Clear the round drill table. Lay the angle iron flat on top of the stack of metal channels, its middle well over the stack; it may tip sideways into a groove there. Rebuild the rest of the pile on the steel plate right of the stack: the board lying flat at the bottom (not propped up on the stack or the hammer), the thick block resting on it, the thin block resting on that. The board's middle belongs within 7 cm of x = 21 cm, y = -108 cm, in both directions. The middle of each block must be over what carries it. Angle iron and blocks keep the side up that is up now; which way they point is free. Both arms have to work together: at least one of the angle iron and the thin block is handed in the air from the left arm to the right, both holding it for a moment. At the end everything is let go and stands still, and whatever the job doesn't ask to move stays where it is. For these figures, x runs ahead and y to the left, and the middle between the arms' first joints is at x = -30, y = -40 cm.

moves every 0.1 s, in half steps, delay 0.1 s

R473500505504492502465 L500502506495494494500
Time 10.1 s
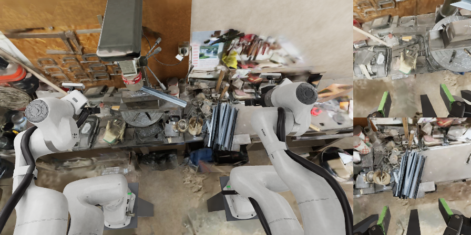C562 R594694375496588547600501507087e590651225 L390690363494586550600503507088e420650215

R446500508507484505465 L501506513489488488500
R406502514511476509467 L501508523482478479500
R388502515515470511478 L501508528476472473500
R374502520518466511488 L502508530474470470500
R373504519518464514500 L504508531474470470500
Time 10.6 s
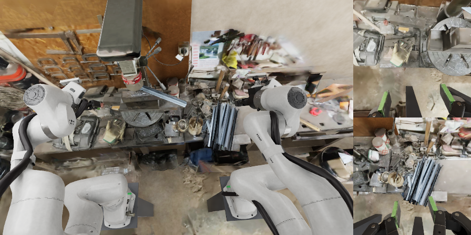C562 R574694378481583552596505527053e599651226 L391692367502593537596488525088e419640226

R371502520516464512500 L505510530474470470500
R372502524516464512500 L505510530472470468500
R372502524516466512500 L506508532474470467500
R372502521516464512500 L508508533474468467500
R371502520516464512500 L509510532475468469500
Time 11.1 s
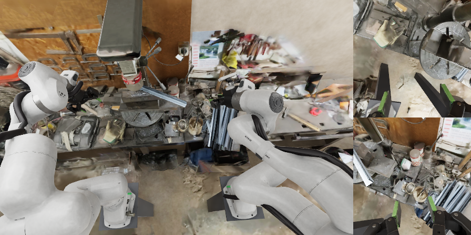C562 R540694383456572554581507558052e615644242 L392696375522596517578472556088e415628249

R371500523516464515500 L509512532474470470500
R372500524516464515500 L513512533472470468500
R371500523516464512500 L513512533474470467500
R374500523516466512500 L513512533475468469500
R379500523515466514500 L515512532475468469500
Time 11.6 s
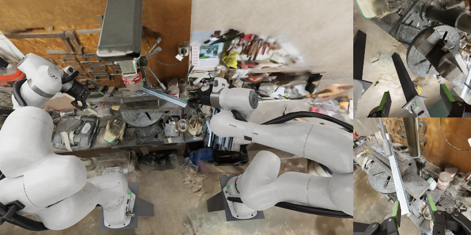C562 R507694387432558545558504582052e624633276 L395700383546589504549471582088e409623270

R405500519512472511500 L519512534475470469500
R424500516509478508500 L518514535474470467500
R462500512505490503500 L520516535474470467500
R490500506 L522514534475470469500
R507500502 L523514533476470470500
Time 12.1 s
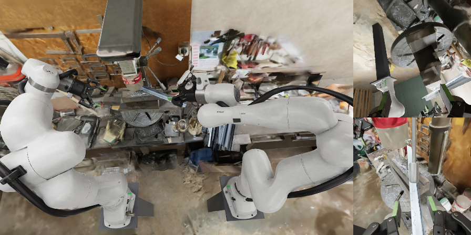C562 R488694390421550536542500591052e623634305 L400705391569573501515484597088e404624286

L522514531476470470500
L517512525482476476500
L513508521485484483500
L506500510492492491500
L501498504
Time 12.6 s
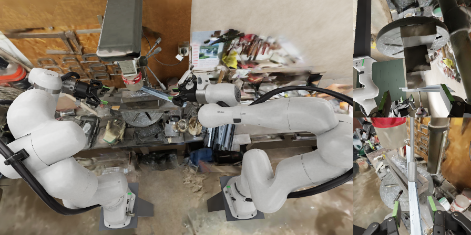C562 R489694390421550536542500591052e623634304 L405708397581558506493500600088e401626294

hold
hold
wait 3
R487514506
R475530511
R462542517
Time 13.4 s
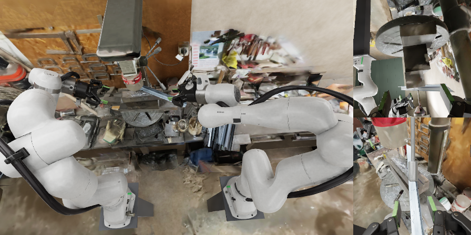C562 R488696390421550536541500591052e623634306 L405708398582557506492501600088e401626295

R461542519
R472534517
R483530515
R492524509501500502460
R495520504501500502460
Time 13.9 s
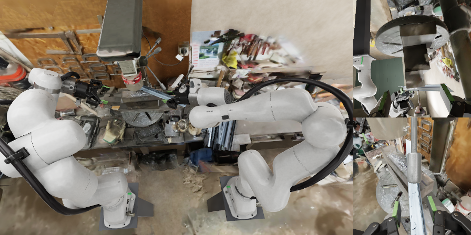C562 R481705393421550536542500591051e616636318 L405708398582557506492501600088e401626295

R498510504501500502460
R500504503502500499460
R498500501500500500471
R498500501500500500475
R498498501500500500475
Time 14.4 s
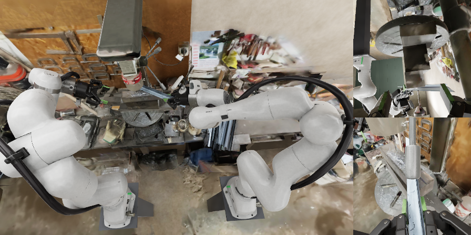C562 R481707394421550536542500591025e616637321 L405708398582557506492501600088e401626295

R498494501500500500475
R498494501
R498494501
R500496503
R500496503
R500496503
hold
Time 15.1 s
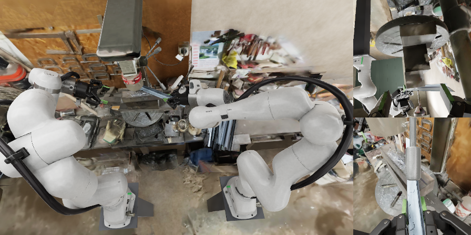C562 R480707394421550536541501591025e616637320 L405708398582557506492501600088e401626295

hold
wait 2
R526498499
R550498499503500503490
R591496495
R611496490
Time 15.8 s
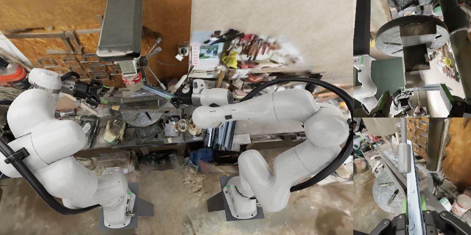C562 R487706394421549537543500590025e622638316 L405708398582557506492501600088e401626295

R628492491
R629494493
R628500494501500502490
R629504496501504502490
R626508498501506502490
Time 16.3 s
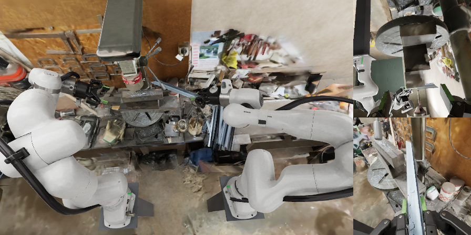C562 R520706394421548539544500590025e644648292 L405708398582557506492501600088e401626295

R623510501500506500490
R623512504498508501490
R623512504498508501490
R623524504500508500490
R620534504500510500490
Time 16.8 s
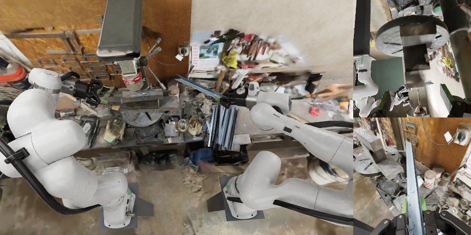C562 R554709396425548546552500585025e650658265 L405708398582557506492501600088e401626295

R606558506500512500490
R592574505500514500490
R571600505500518500490
R558612505502520499490
R537624502502518499490
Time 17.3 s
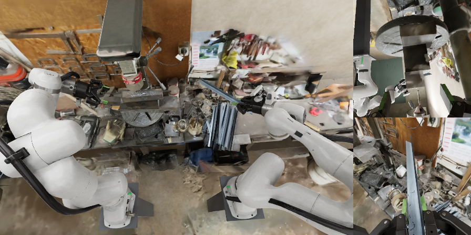C562 R581728398433549556565500576025e650664256 L405708398582557506492501600088e401626295

R529624506501518502490
R526626509501520502490
R525624507500520500490
R524624506502518499490
R527626506503518500490
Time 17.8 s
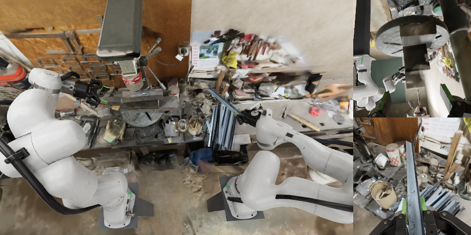C562 R591761399446550567578500563025e660676268 L405708398582557506492501600088e401626295

R522626504503518503490
R520626504501516502490
R514626504502512499490
R507626505502510499490
R495624504503506500490
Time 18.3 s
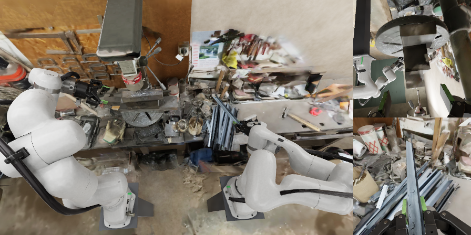C562 R598794399457551575587500550025e667705276 L405708398582557506492501600088e401626295

R494618502503504500490
R493590501
R491568502
R490536501
R489524499
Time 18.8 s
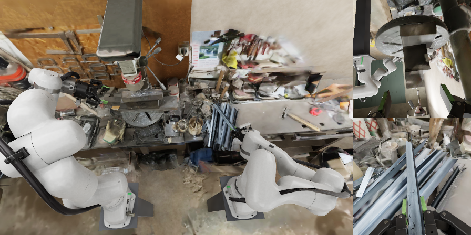C562 R599819400460551576589499546025e663729276 L405708398582557506492501600088e401626295

R487516498
R487522498
R487516498
R500500500500500500490
R500500500
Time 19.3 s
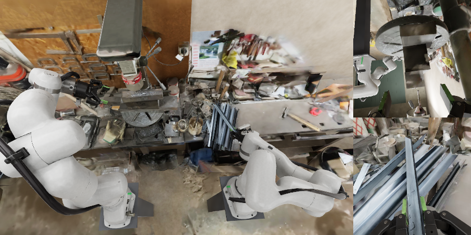C562 R600823400461551577589499546025e662733275 L405708398582557506492501600088e401626295

hold
R493498498
R490498498
R490498498
R490498498
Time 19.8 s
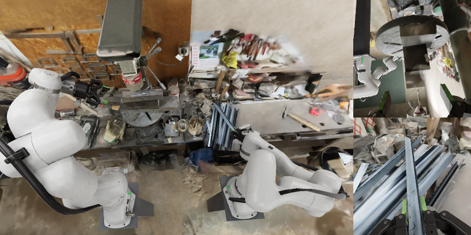C562 R601823400461551577589499546025e662732275 L405708398582557506492501600088e401626295

R493498498
R496498498
hold
hold
hold
R500496500500500500524
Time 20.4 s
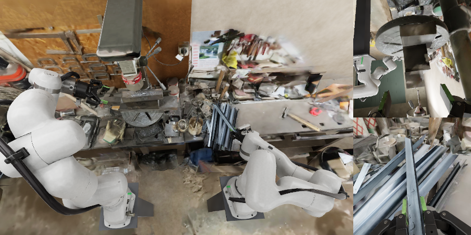C562 R600823400460550577589499546025e662732275 L405708398582557506492501600088e401626295

R500492500500502500524
R500492500500502500524
R502500499499500498517
R503508497499500498507
R502508499
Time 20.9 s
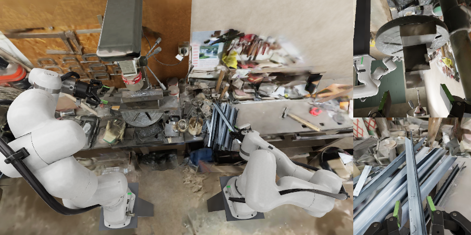C562 R600821400461550577589498546049e662732275 L405708398582557506492501600088e401626295

R500506500
R500506500
R501506502
R500504500
hold
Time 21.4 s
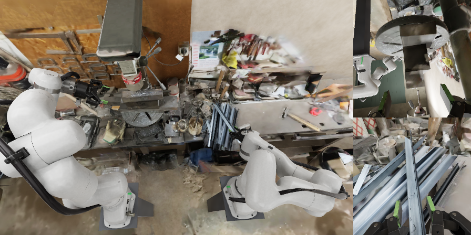C562 R600822400461551577589498546049e662732275 L405708398582557506492501600088e401626295

hold
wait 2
R500476500 L523502501501500502493
R500450500 L545504503501500502493
R484414500492496507517 L580508507501498502495
R469398501486494512517 L594510508
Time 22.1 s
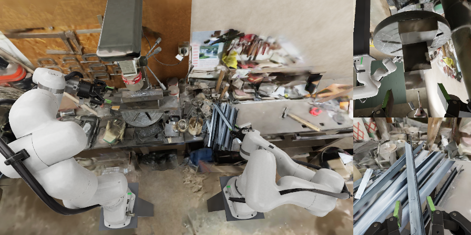C562 R599815400461550577589499545049e663726277 L411708398582557506493500600080e402626294

R434400507474488522515 L593510506
R413416510467486532505 L583508507
R403426511464484534500 L572506506
R407426512467484535500 L572506506
R405424506465484536500 L559504504
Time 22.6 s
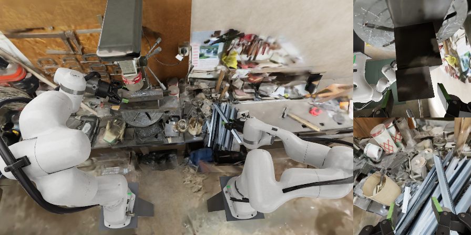C562 R579792402440555559580533551066e667697294 L433710400582557506493500600081e407624290

R407424510465486536500 L544502501
R406424514464486534500 L525502502500498500460
R401424512464484534500 L523502501500500500460
R404426512465484536500 L514502501500500500460
R407424512465484536500 L504502502500498500460
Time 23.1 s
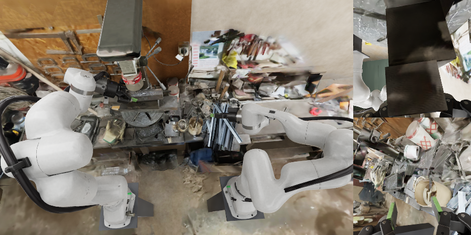C562 R553772404417546532556572542066e661681308 L442711401582557506493500600063e408624289

R406424514468486536500 L497502500500498500460
R401422515467486535500e485524556 L500502497500500500460
R397426513465486536500 L500502497498500501460
R397428510466484537500 L500502497498500501460
R399434509468486536500 L500496497
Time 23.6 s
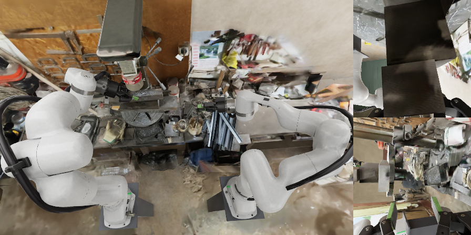C562 R527753406403522509523595520066e657685321 L443711401582557507492500600049e409624288

R397440507470488532500 L499490496
R418458503479490524500 L495490476
R439468503485492519500 L491490457
R476482503491498511500 L491492438
R497492503 L496490435
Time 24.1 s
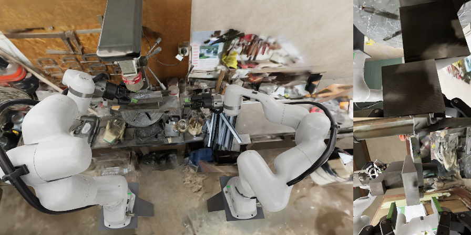C562 R506742407400500497500600500066e651696335 L441710395581558506492501600049e409624282

R506496500 L508486418
R503496497 L516482403
L526478390502502499490
L527478388
Re495486504 L523482411
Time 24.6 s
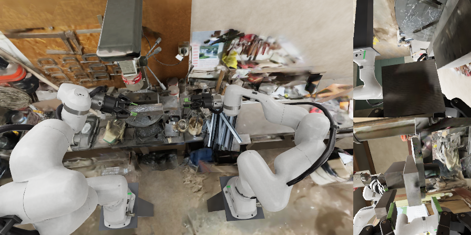C562 R506741407400499498499600499066e651697335 L445707371582557505493500600049e412625259

Re495484504 L517484432
L508490469
L502494493
L498496507
L500494506
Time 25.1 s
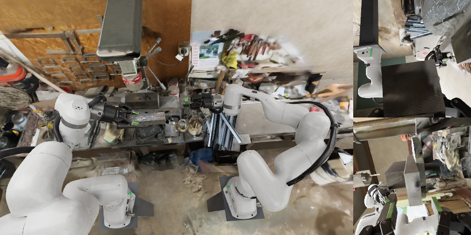C562 R506741407400499498499600499066e650695336 L448705360582557505493500600049e414629244

L500494503
hold
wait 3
R482500500
R462500502500498497500
R438502502
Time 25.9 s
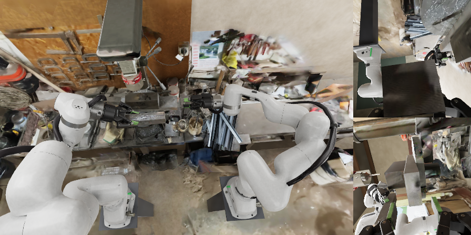C562 R504741406400499497499600500066e649695337 L448705360582557505493500600049e414629244

R429502504
R433502503
R439502503
R453500504
R462500502
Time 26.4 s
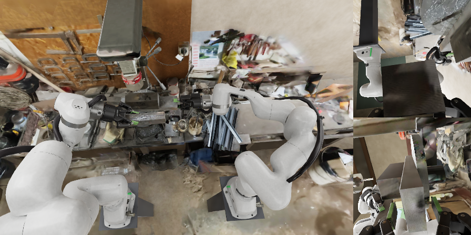C562 R488741406400500496500600500066e641699346 L448705360582557505493500600049e414629244

R476498503500502500460
R481498503500502500460e486494512
R489500502500502500460e489490509
R494502502500502500460
R500500500500500500460
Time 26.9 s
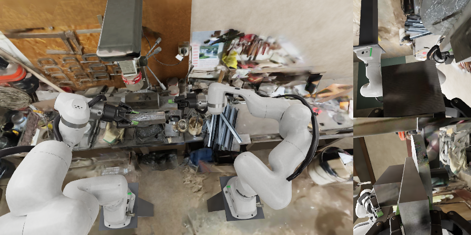C562 R482741406400501497501600500040e637700349 L448705360582557505493500600049e414629244

R502496499498500501462
R502496499498500501462
R502496499498500501462
R502488499500500503490
R500480500500500506490
R500474500500500506490
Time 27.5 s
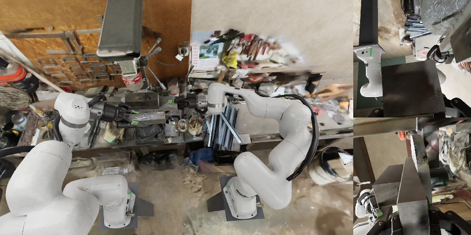C562 R482741406400500497500600500038e637699349 L448705360582557505493500600049e414629244

R501474502500500506490
R500474500
R500470500500500506490e500482497
R498470501500500506490e499484498
R497474500501500507490
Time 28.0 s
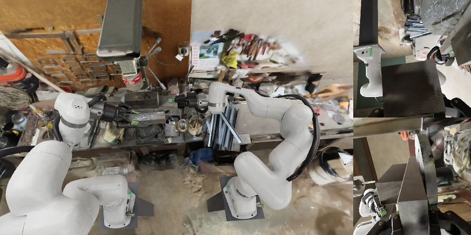C562 R483738406400499497499600499037e638699349 L448705360582557505493500600049e414629244

R496480501
R497482500
R498482501
R497480500
R498484501
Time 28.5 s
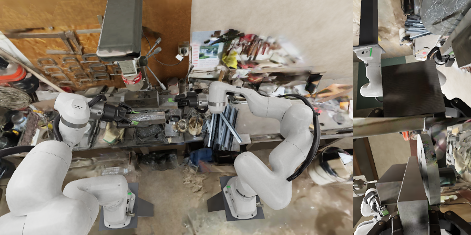C562 R483736406400497497497600500037e638698349 L448705360582557505493500600049e414629244

R500492500
hold
hold
hold
hold
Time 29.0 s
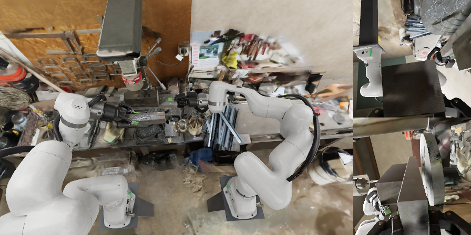C562 R483735406400496497496600500037e638698348 L448705360582557505493500600049e414629244

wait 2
R520500498
R537500497500504500490
R568500493500508500490
R583500488500508500490
R603500484502510499490
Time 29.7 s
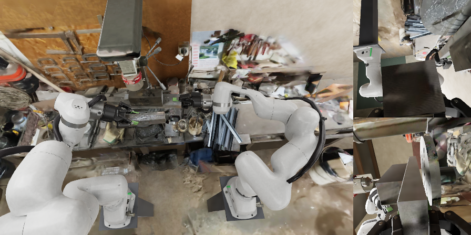C562 R491735406400495501495600500037e644697342 L448705360582557505493500600049e414629244

R613502483500510497490
R627502481499512498490
R633500482498512501490
R633502482500512500490
R630506482500514500490
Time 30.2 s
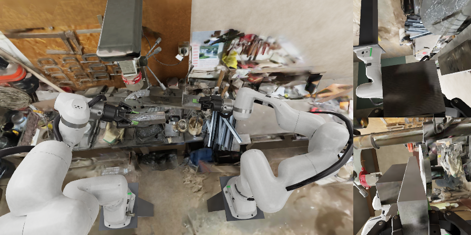C562 R523734403401495513496600501037e659690317 L448705360582557505493500600049e414629244

R628514479499516498490
R628516479498516501490
R629522480498518501490
R629524480500520500490
R625532481499524498490e498498395
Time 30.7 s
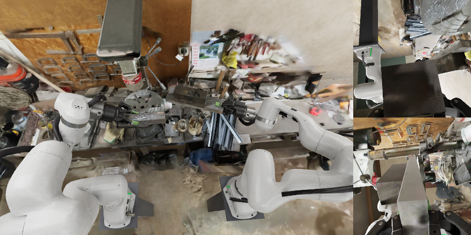C562 R557738400404496529496600502037e664683288 L448705360582557505493500600049e414629244

R625536478497524500490e494506399
R622540478498526501490
R622542481500528503490
R620548482500530503490
R619550481500530503490
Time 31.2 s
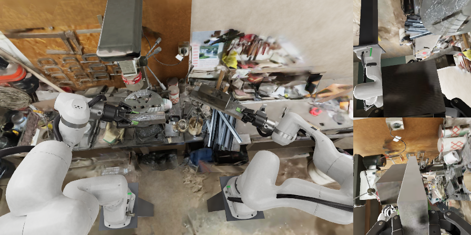C562 R590748396415497553498600503037e662684264 L448705360582557505493500600049e414629244

R618550479501530502490 L521504500
R619550481500530500490 L544508501
R618554479498530501490 L576516505
R616556481500528503490e485544452 L589518507
R612562482501528502490e489558457 L609522509
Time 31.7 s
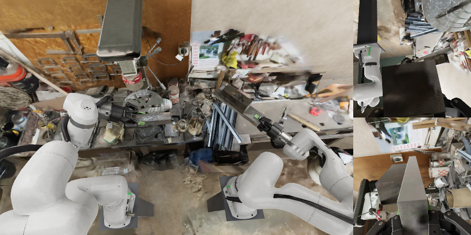C562 R621761391433497575499600503037e658690250 L458707360582557505494500600049e414629244

R610568483501530502490 L621524511500500500490
R605578483500528500490 L630528511
R599580482500526500490 L628526513502500499490
R587592487500524503490 L627524514
R582602487500524503490 L628524513
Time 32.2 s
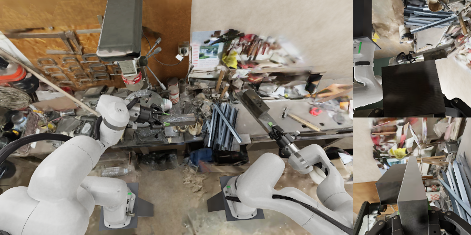C562 R650780388455497589500600504037e655705243 L490713361582557505495500600049e415626252

R562616488500520500490 L628526513500500500490
R549622492500516500490 L627526514
R534622494500512500490e509566540 L625534515502500499490
R532618494500510500490e510558547 L626538517
R525602492500506500490 L624544517
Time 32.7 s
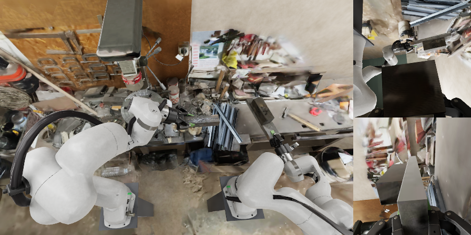C562 R665810386472496596500600504037e654726247 L522720363583556504495500600049e421624272

R515588492500504500490 L622546521500500500490
R499566493 L618554522
R494554490e517508546 L616560523
R497534497e524492548 L599558522
R496526498 L587554520
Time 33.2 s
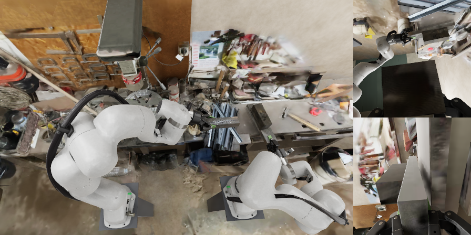C562 R668829386477496597500600504037e655735256 L552733367583556503496501600049e432630301

R495520491 L561540515
R497514484e510492520 L549532510
R497510487e511488519 L524514506
R495506494 L508506503
R495504494496494498490
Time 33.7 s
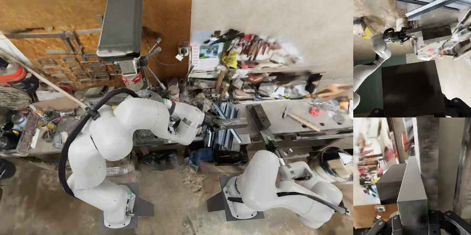C562 R668833386477495597500600505037e658735263 L564741370583556504495500600049e440639314

R495504488
R497504487
R497504487
R495504488
R495504494
R496504498
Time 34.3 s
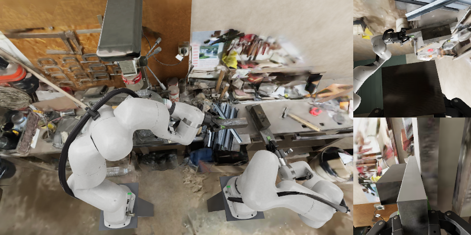C562 R668833385475496597500600504037e659734263 L564742370583556504495500600049e440639314

R496504498
R497504500
R499504498
hold
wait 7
R502502499500502500529
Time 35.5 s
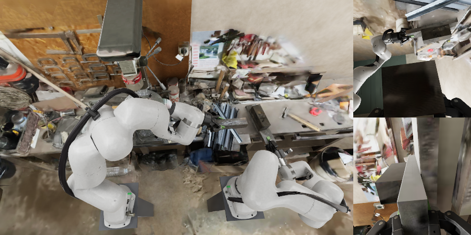C562 R668833385475496597500600504037e659733263 L564742370583556504495500600049e440639314

R502502499500502500529
R502502499500502500529e508492515
R500498500502500499522e508492515
R498500504502498499512
R501498504
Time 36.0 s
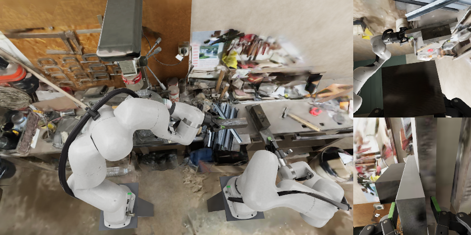C562 R668833385475497597500600503064e660732265 L564742370583556504495500600049e440639314

hold
hold
hold
hold
hold
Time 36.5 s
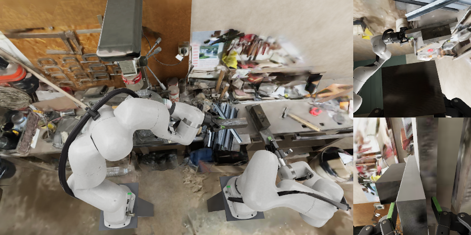C562 R668833385475496597500600504065e660733265 L564742370583556504495500600049e440639314

hold
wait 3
R506500473
R512500447
R523492405
R525488385e494462447
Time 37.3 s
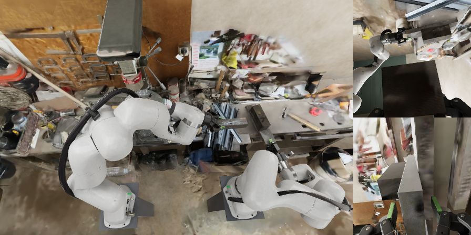C562 R670833378475496597501600504065e660728262 L564742370583556504495500600049e440639314

R514440416487498503500e506404449
R504396462474494504500
R484364506464490502500
R478366511463490503500e492314494
R458382510463494506515e472332498
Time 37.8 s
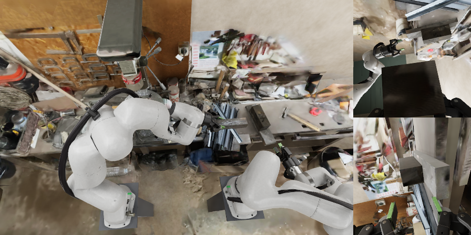C562 R672812364471513595499599486065e660698255 L564742370583556504495500600049e440639314

R446384505461494507515
R432386504460494506513
R427388514457492506500
R421394513457492506500
R422396508457490506500e366344583
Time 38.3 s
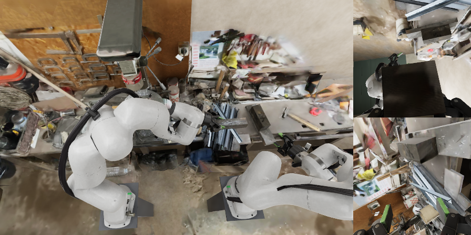C562 R657782367463542583495588453080e644654265 L564742370583556504495500600049e440639314

R423394506459492504500e323356607
R422394505460492506500
R420392503457492506500
R412384508451492508500e131520768
R389372513444490509500e133568697
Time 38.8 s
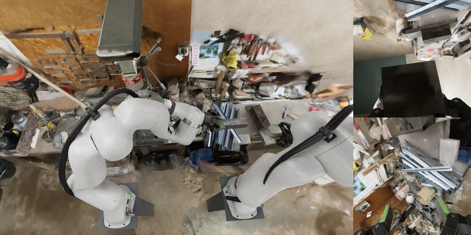C562 R641760368456563564496569428080e600627296 L564742370583556504495500600049e440639314

R368350520439488506500e149596622
R347348523436486506500e185610553
R332360517436486506500e247604496
R331404507441488506500e323586459
R360454498454492506500
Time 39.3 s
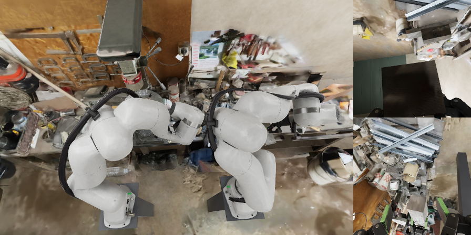C562 R611734372447581525502531405080e544642316 L564742370583556504495500600049e440639314

R393500490465498509500
R396506493467496508500
R405512498473494500500
R426514498482496500500
R475506498491502502500
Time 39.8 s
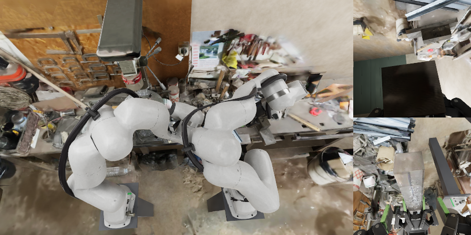C562 R581732371443582498507502400080e527652305 L564742370583556504495500600049e440639314

hold
R508502501
R503504497
R503504497
R503502497
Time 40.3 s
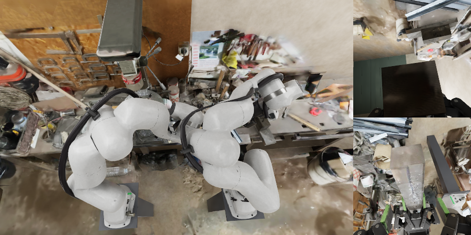C562 R579733371442582496506500400080e526652304 L564742370583556504495500600049e440639314

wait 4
R490516501
R482530500
R472542501
R470542499502502499500
R476534500
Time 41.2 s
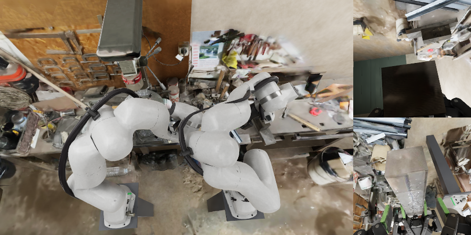C562 R575739371442581496506499400080e525653303 L564742370583556504495500600049e440639314

R482528500
R487518503502502499460
R489516502502502499460
R492510499502500499460
R496504501500500500460
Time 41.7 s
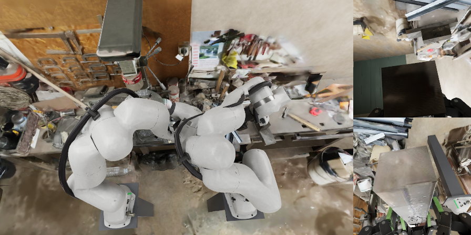C562 R571744371443582497505500400062e522656301 L564742370583556504495500600049e440639314

R500500503501500502460
R500500500501500502460
R500500500500500500460
R500500500500500500460
hold
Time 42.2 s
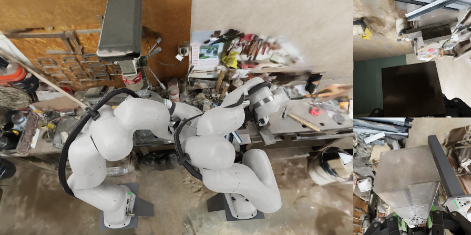C562 R571745371443582497505500400048e522656301 L564742370583556504495500600049e440639314

hold
hold
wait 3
L500500500500500500539
L500500500500500500539
L498500501500500500539
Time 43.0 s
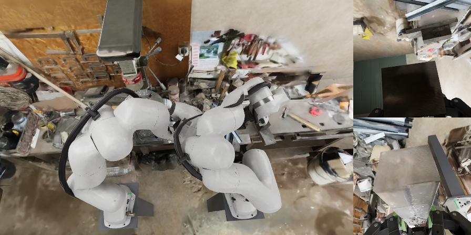C562 R571745371443582497505500400048e522656301 L564741370583556504495500600053e440639314

L499502496500502500531
L501504492500502500522
L500502494500502500513
hold
hold
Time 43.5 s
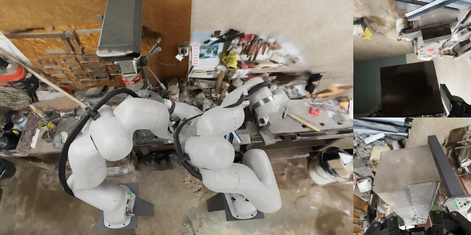C562 R571745371443582497505500400048e522656302 L564742370583556504496500600088e440638313

hold
R527502503 L477484499
R552504505500504500490 L456466499
R594510510500506500490 L427444495
R615512513500506503490 L414436490
R626520522498512501490e598452597 L423446491
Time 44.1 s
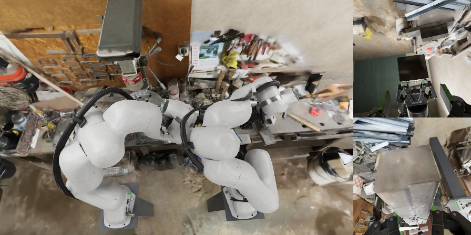C562 R584746372443582499501500400048e529653311 L554733370583556504496500600088e434633306

R624524532498520501490e608456586 L440458492
R609540545500532500490 L472484495
R597552556500542500490 L493496498
R584562565502548499490
R575560567499550498490 L504500502
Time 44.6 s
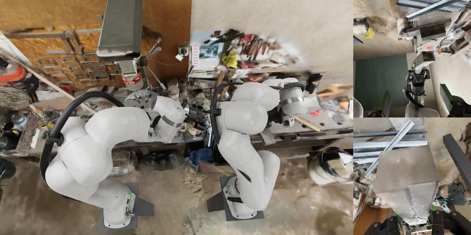C562 R614754382444582516472500404048e552646331 L544726368583556503496500600088e428627294

R572558570500550500490e553510542
R575558570500550500490e551514543
R578558567500552500490
R575556567502552499490
R573562569500552497490
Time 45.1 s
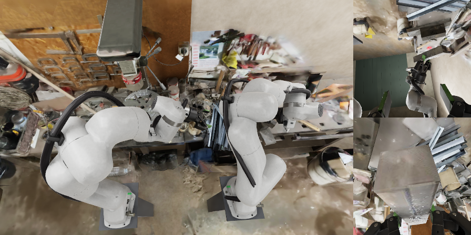C562 R634768399458582539431499428048e564651344 L544726369583556503496500600088e428627294

R573562569499552498490e528540542
R578562567500552500490e536540541
R581560568502552499490
R563586551502542499490
R544608541499530498490
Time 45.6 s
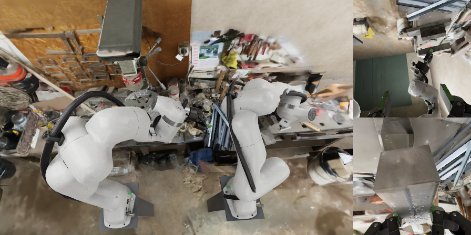C562 R654784415481582554406499467048e571663354 L544726369583556503496500600088e428627294

R520600523500516500490e532558533
R511574509e534536521
R501538502
R502524499
R498520501
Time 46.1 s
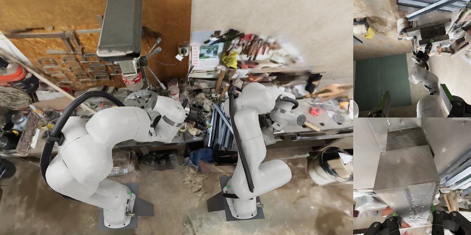C562 R658803418486582556403499477048e577675362 L544726369583556503496500600088e428627294

R498520504
R501514502
R503506500
R500506500
R499506498
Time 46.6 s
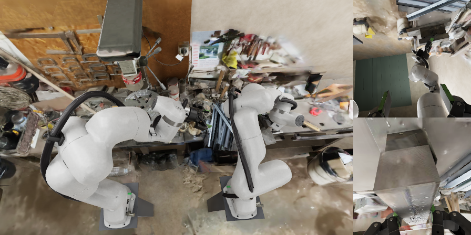C562 R658805419486582556403499477048e577677362 L544726369583556503496500600088e428627294

R499506498
R499506498
R499506498
R499506498
R499506498
R499506498
R499506498
R499506498
R499506498
R499504498499500498539
R499504498499500498539
R500504497499500498539
R499502498500500500532
R502500499500500500522
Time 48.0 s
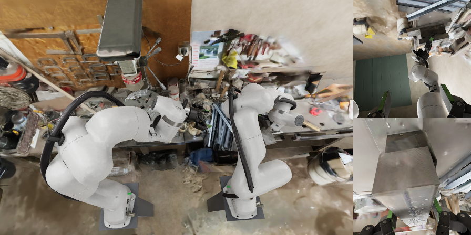C562 R658806419487582555403500477070e577677362 L544726369583556503496500600088e428627294

R500500500500500500513
hold
hold
hold
R501484492
R503466482
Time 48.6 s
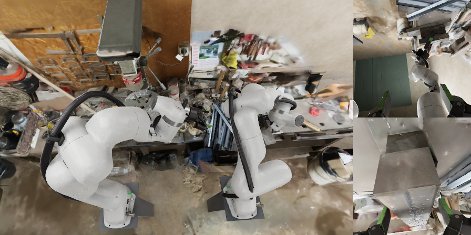C562 R658806419487582556403500477087e577676362 L544726369583556503496500600088e428627294

R505440466
R505424461
R506422458
R506424458e507426459
R502440463e508438464
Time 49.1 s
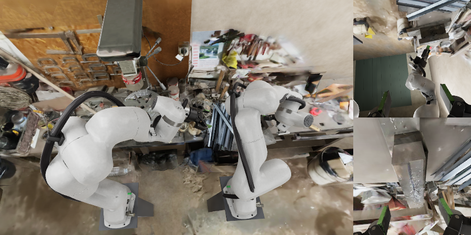C562 R660790411487582556403500477087e576665357 L544726369583556503496500600088e428627294

R503452473
R501478486
R495498494
R496502498
hold
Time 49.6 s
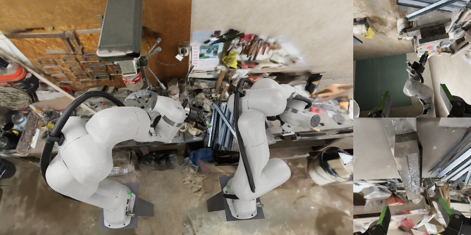C562 R661782407487582556403500476087e576657352 L544726369583556503496500600088e428627294

hold
hold
hold
hold
hold
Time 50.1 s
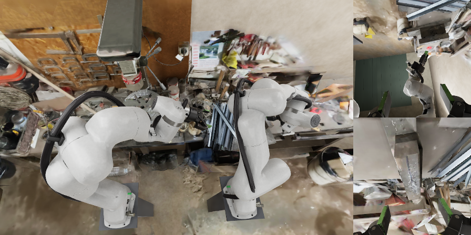C562 R661782406487582556403500477087e576657352 L544726369583556503496500600088e428627294

hold
hold
hold
hold
hold
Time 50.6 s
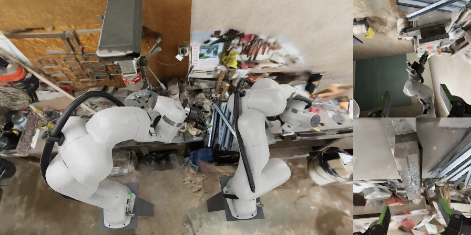C562 R661782406487582556403500477087e576657352 L544726369583556503496500600088e428627294

hold
hold
hold
hold
hold
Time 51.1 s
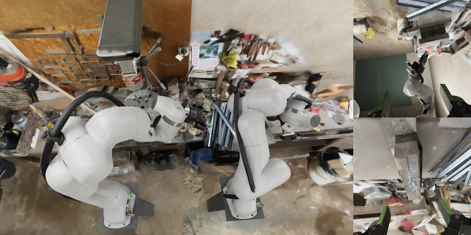C562 R661782406487582555403500477087e576657352 L544726369583556503496500600088e428627294

done
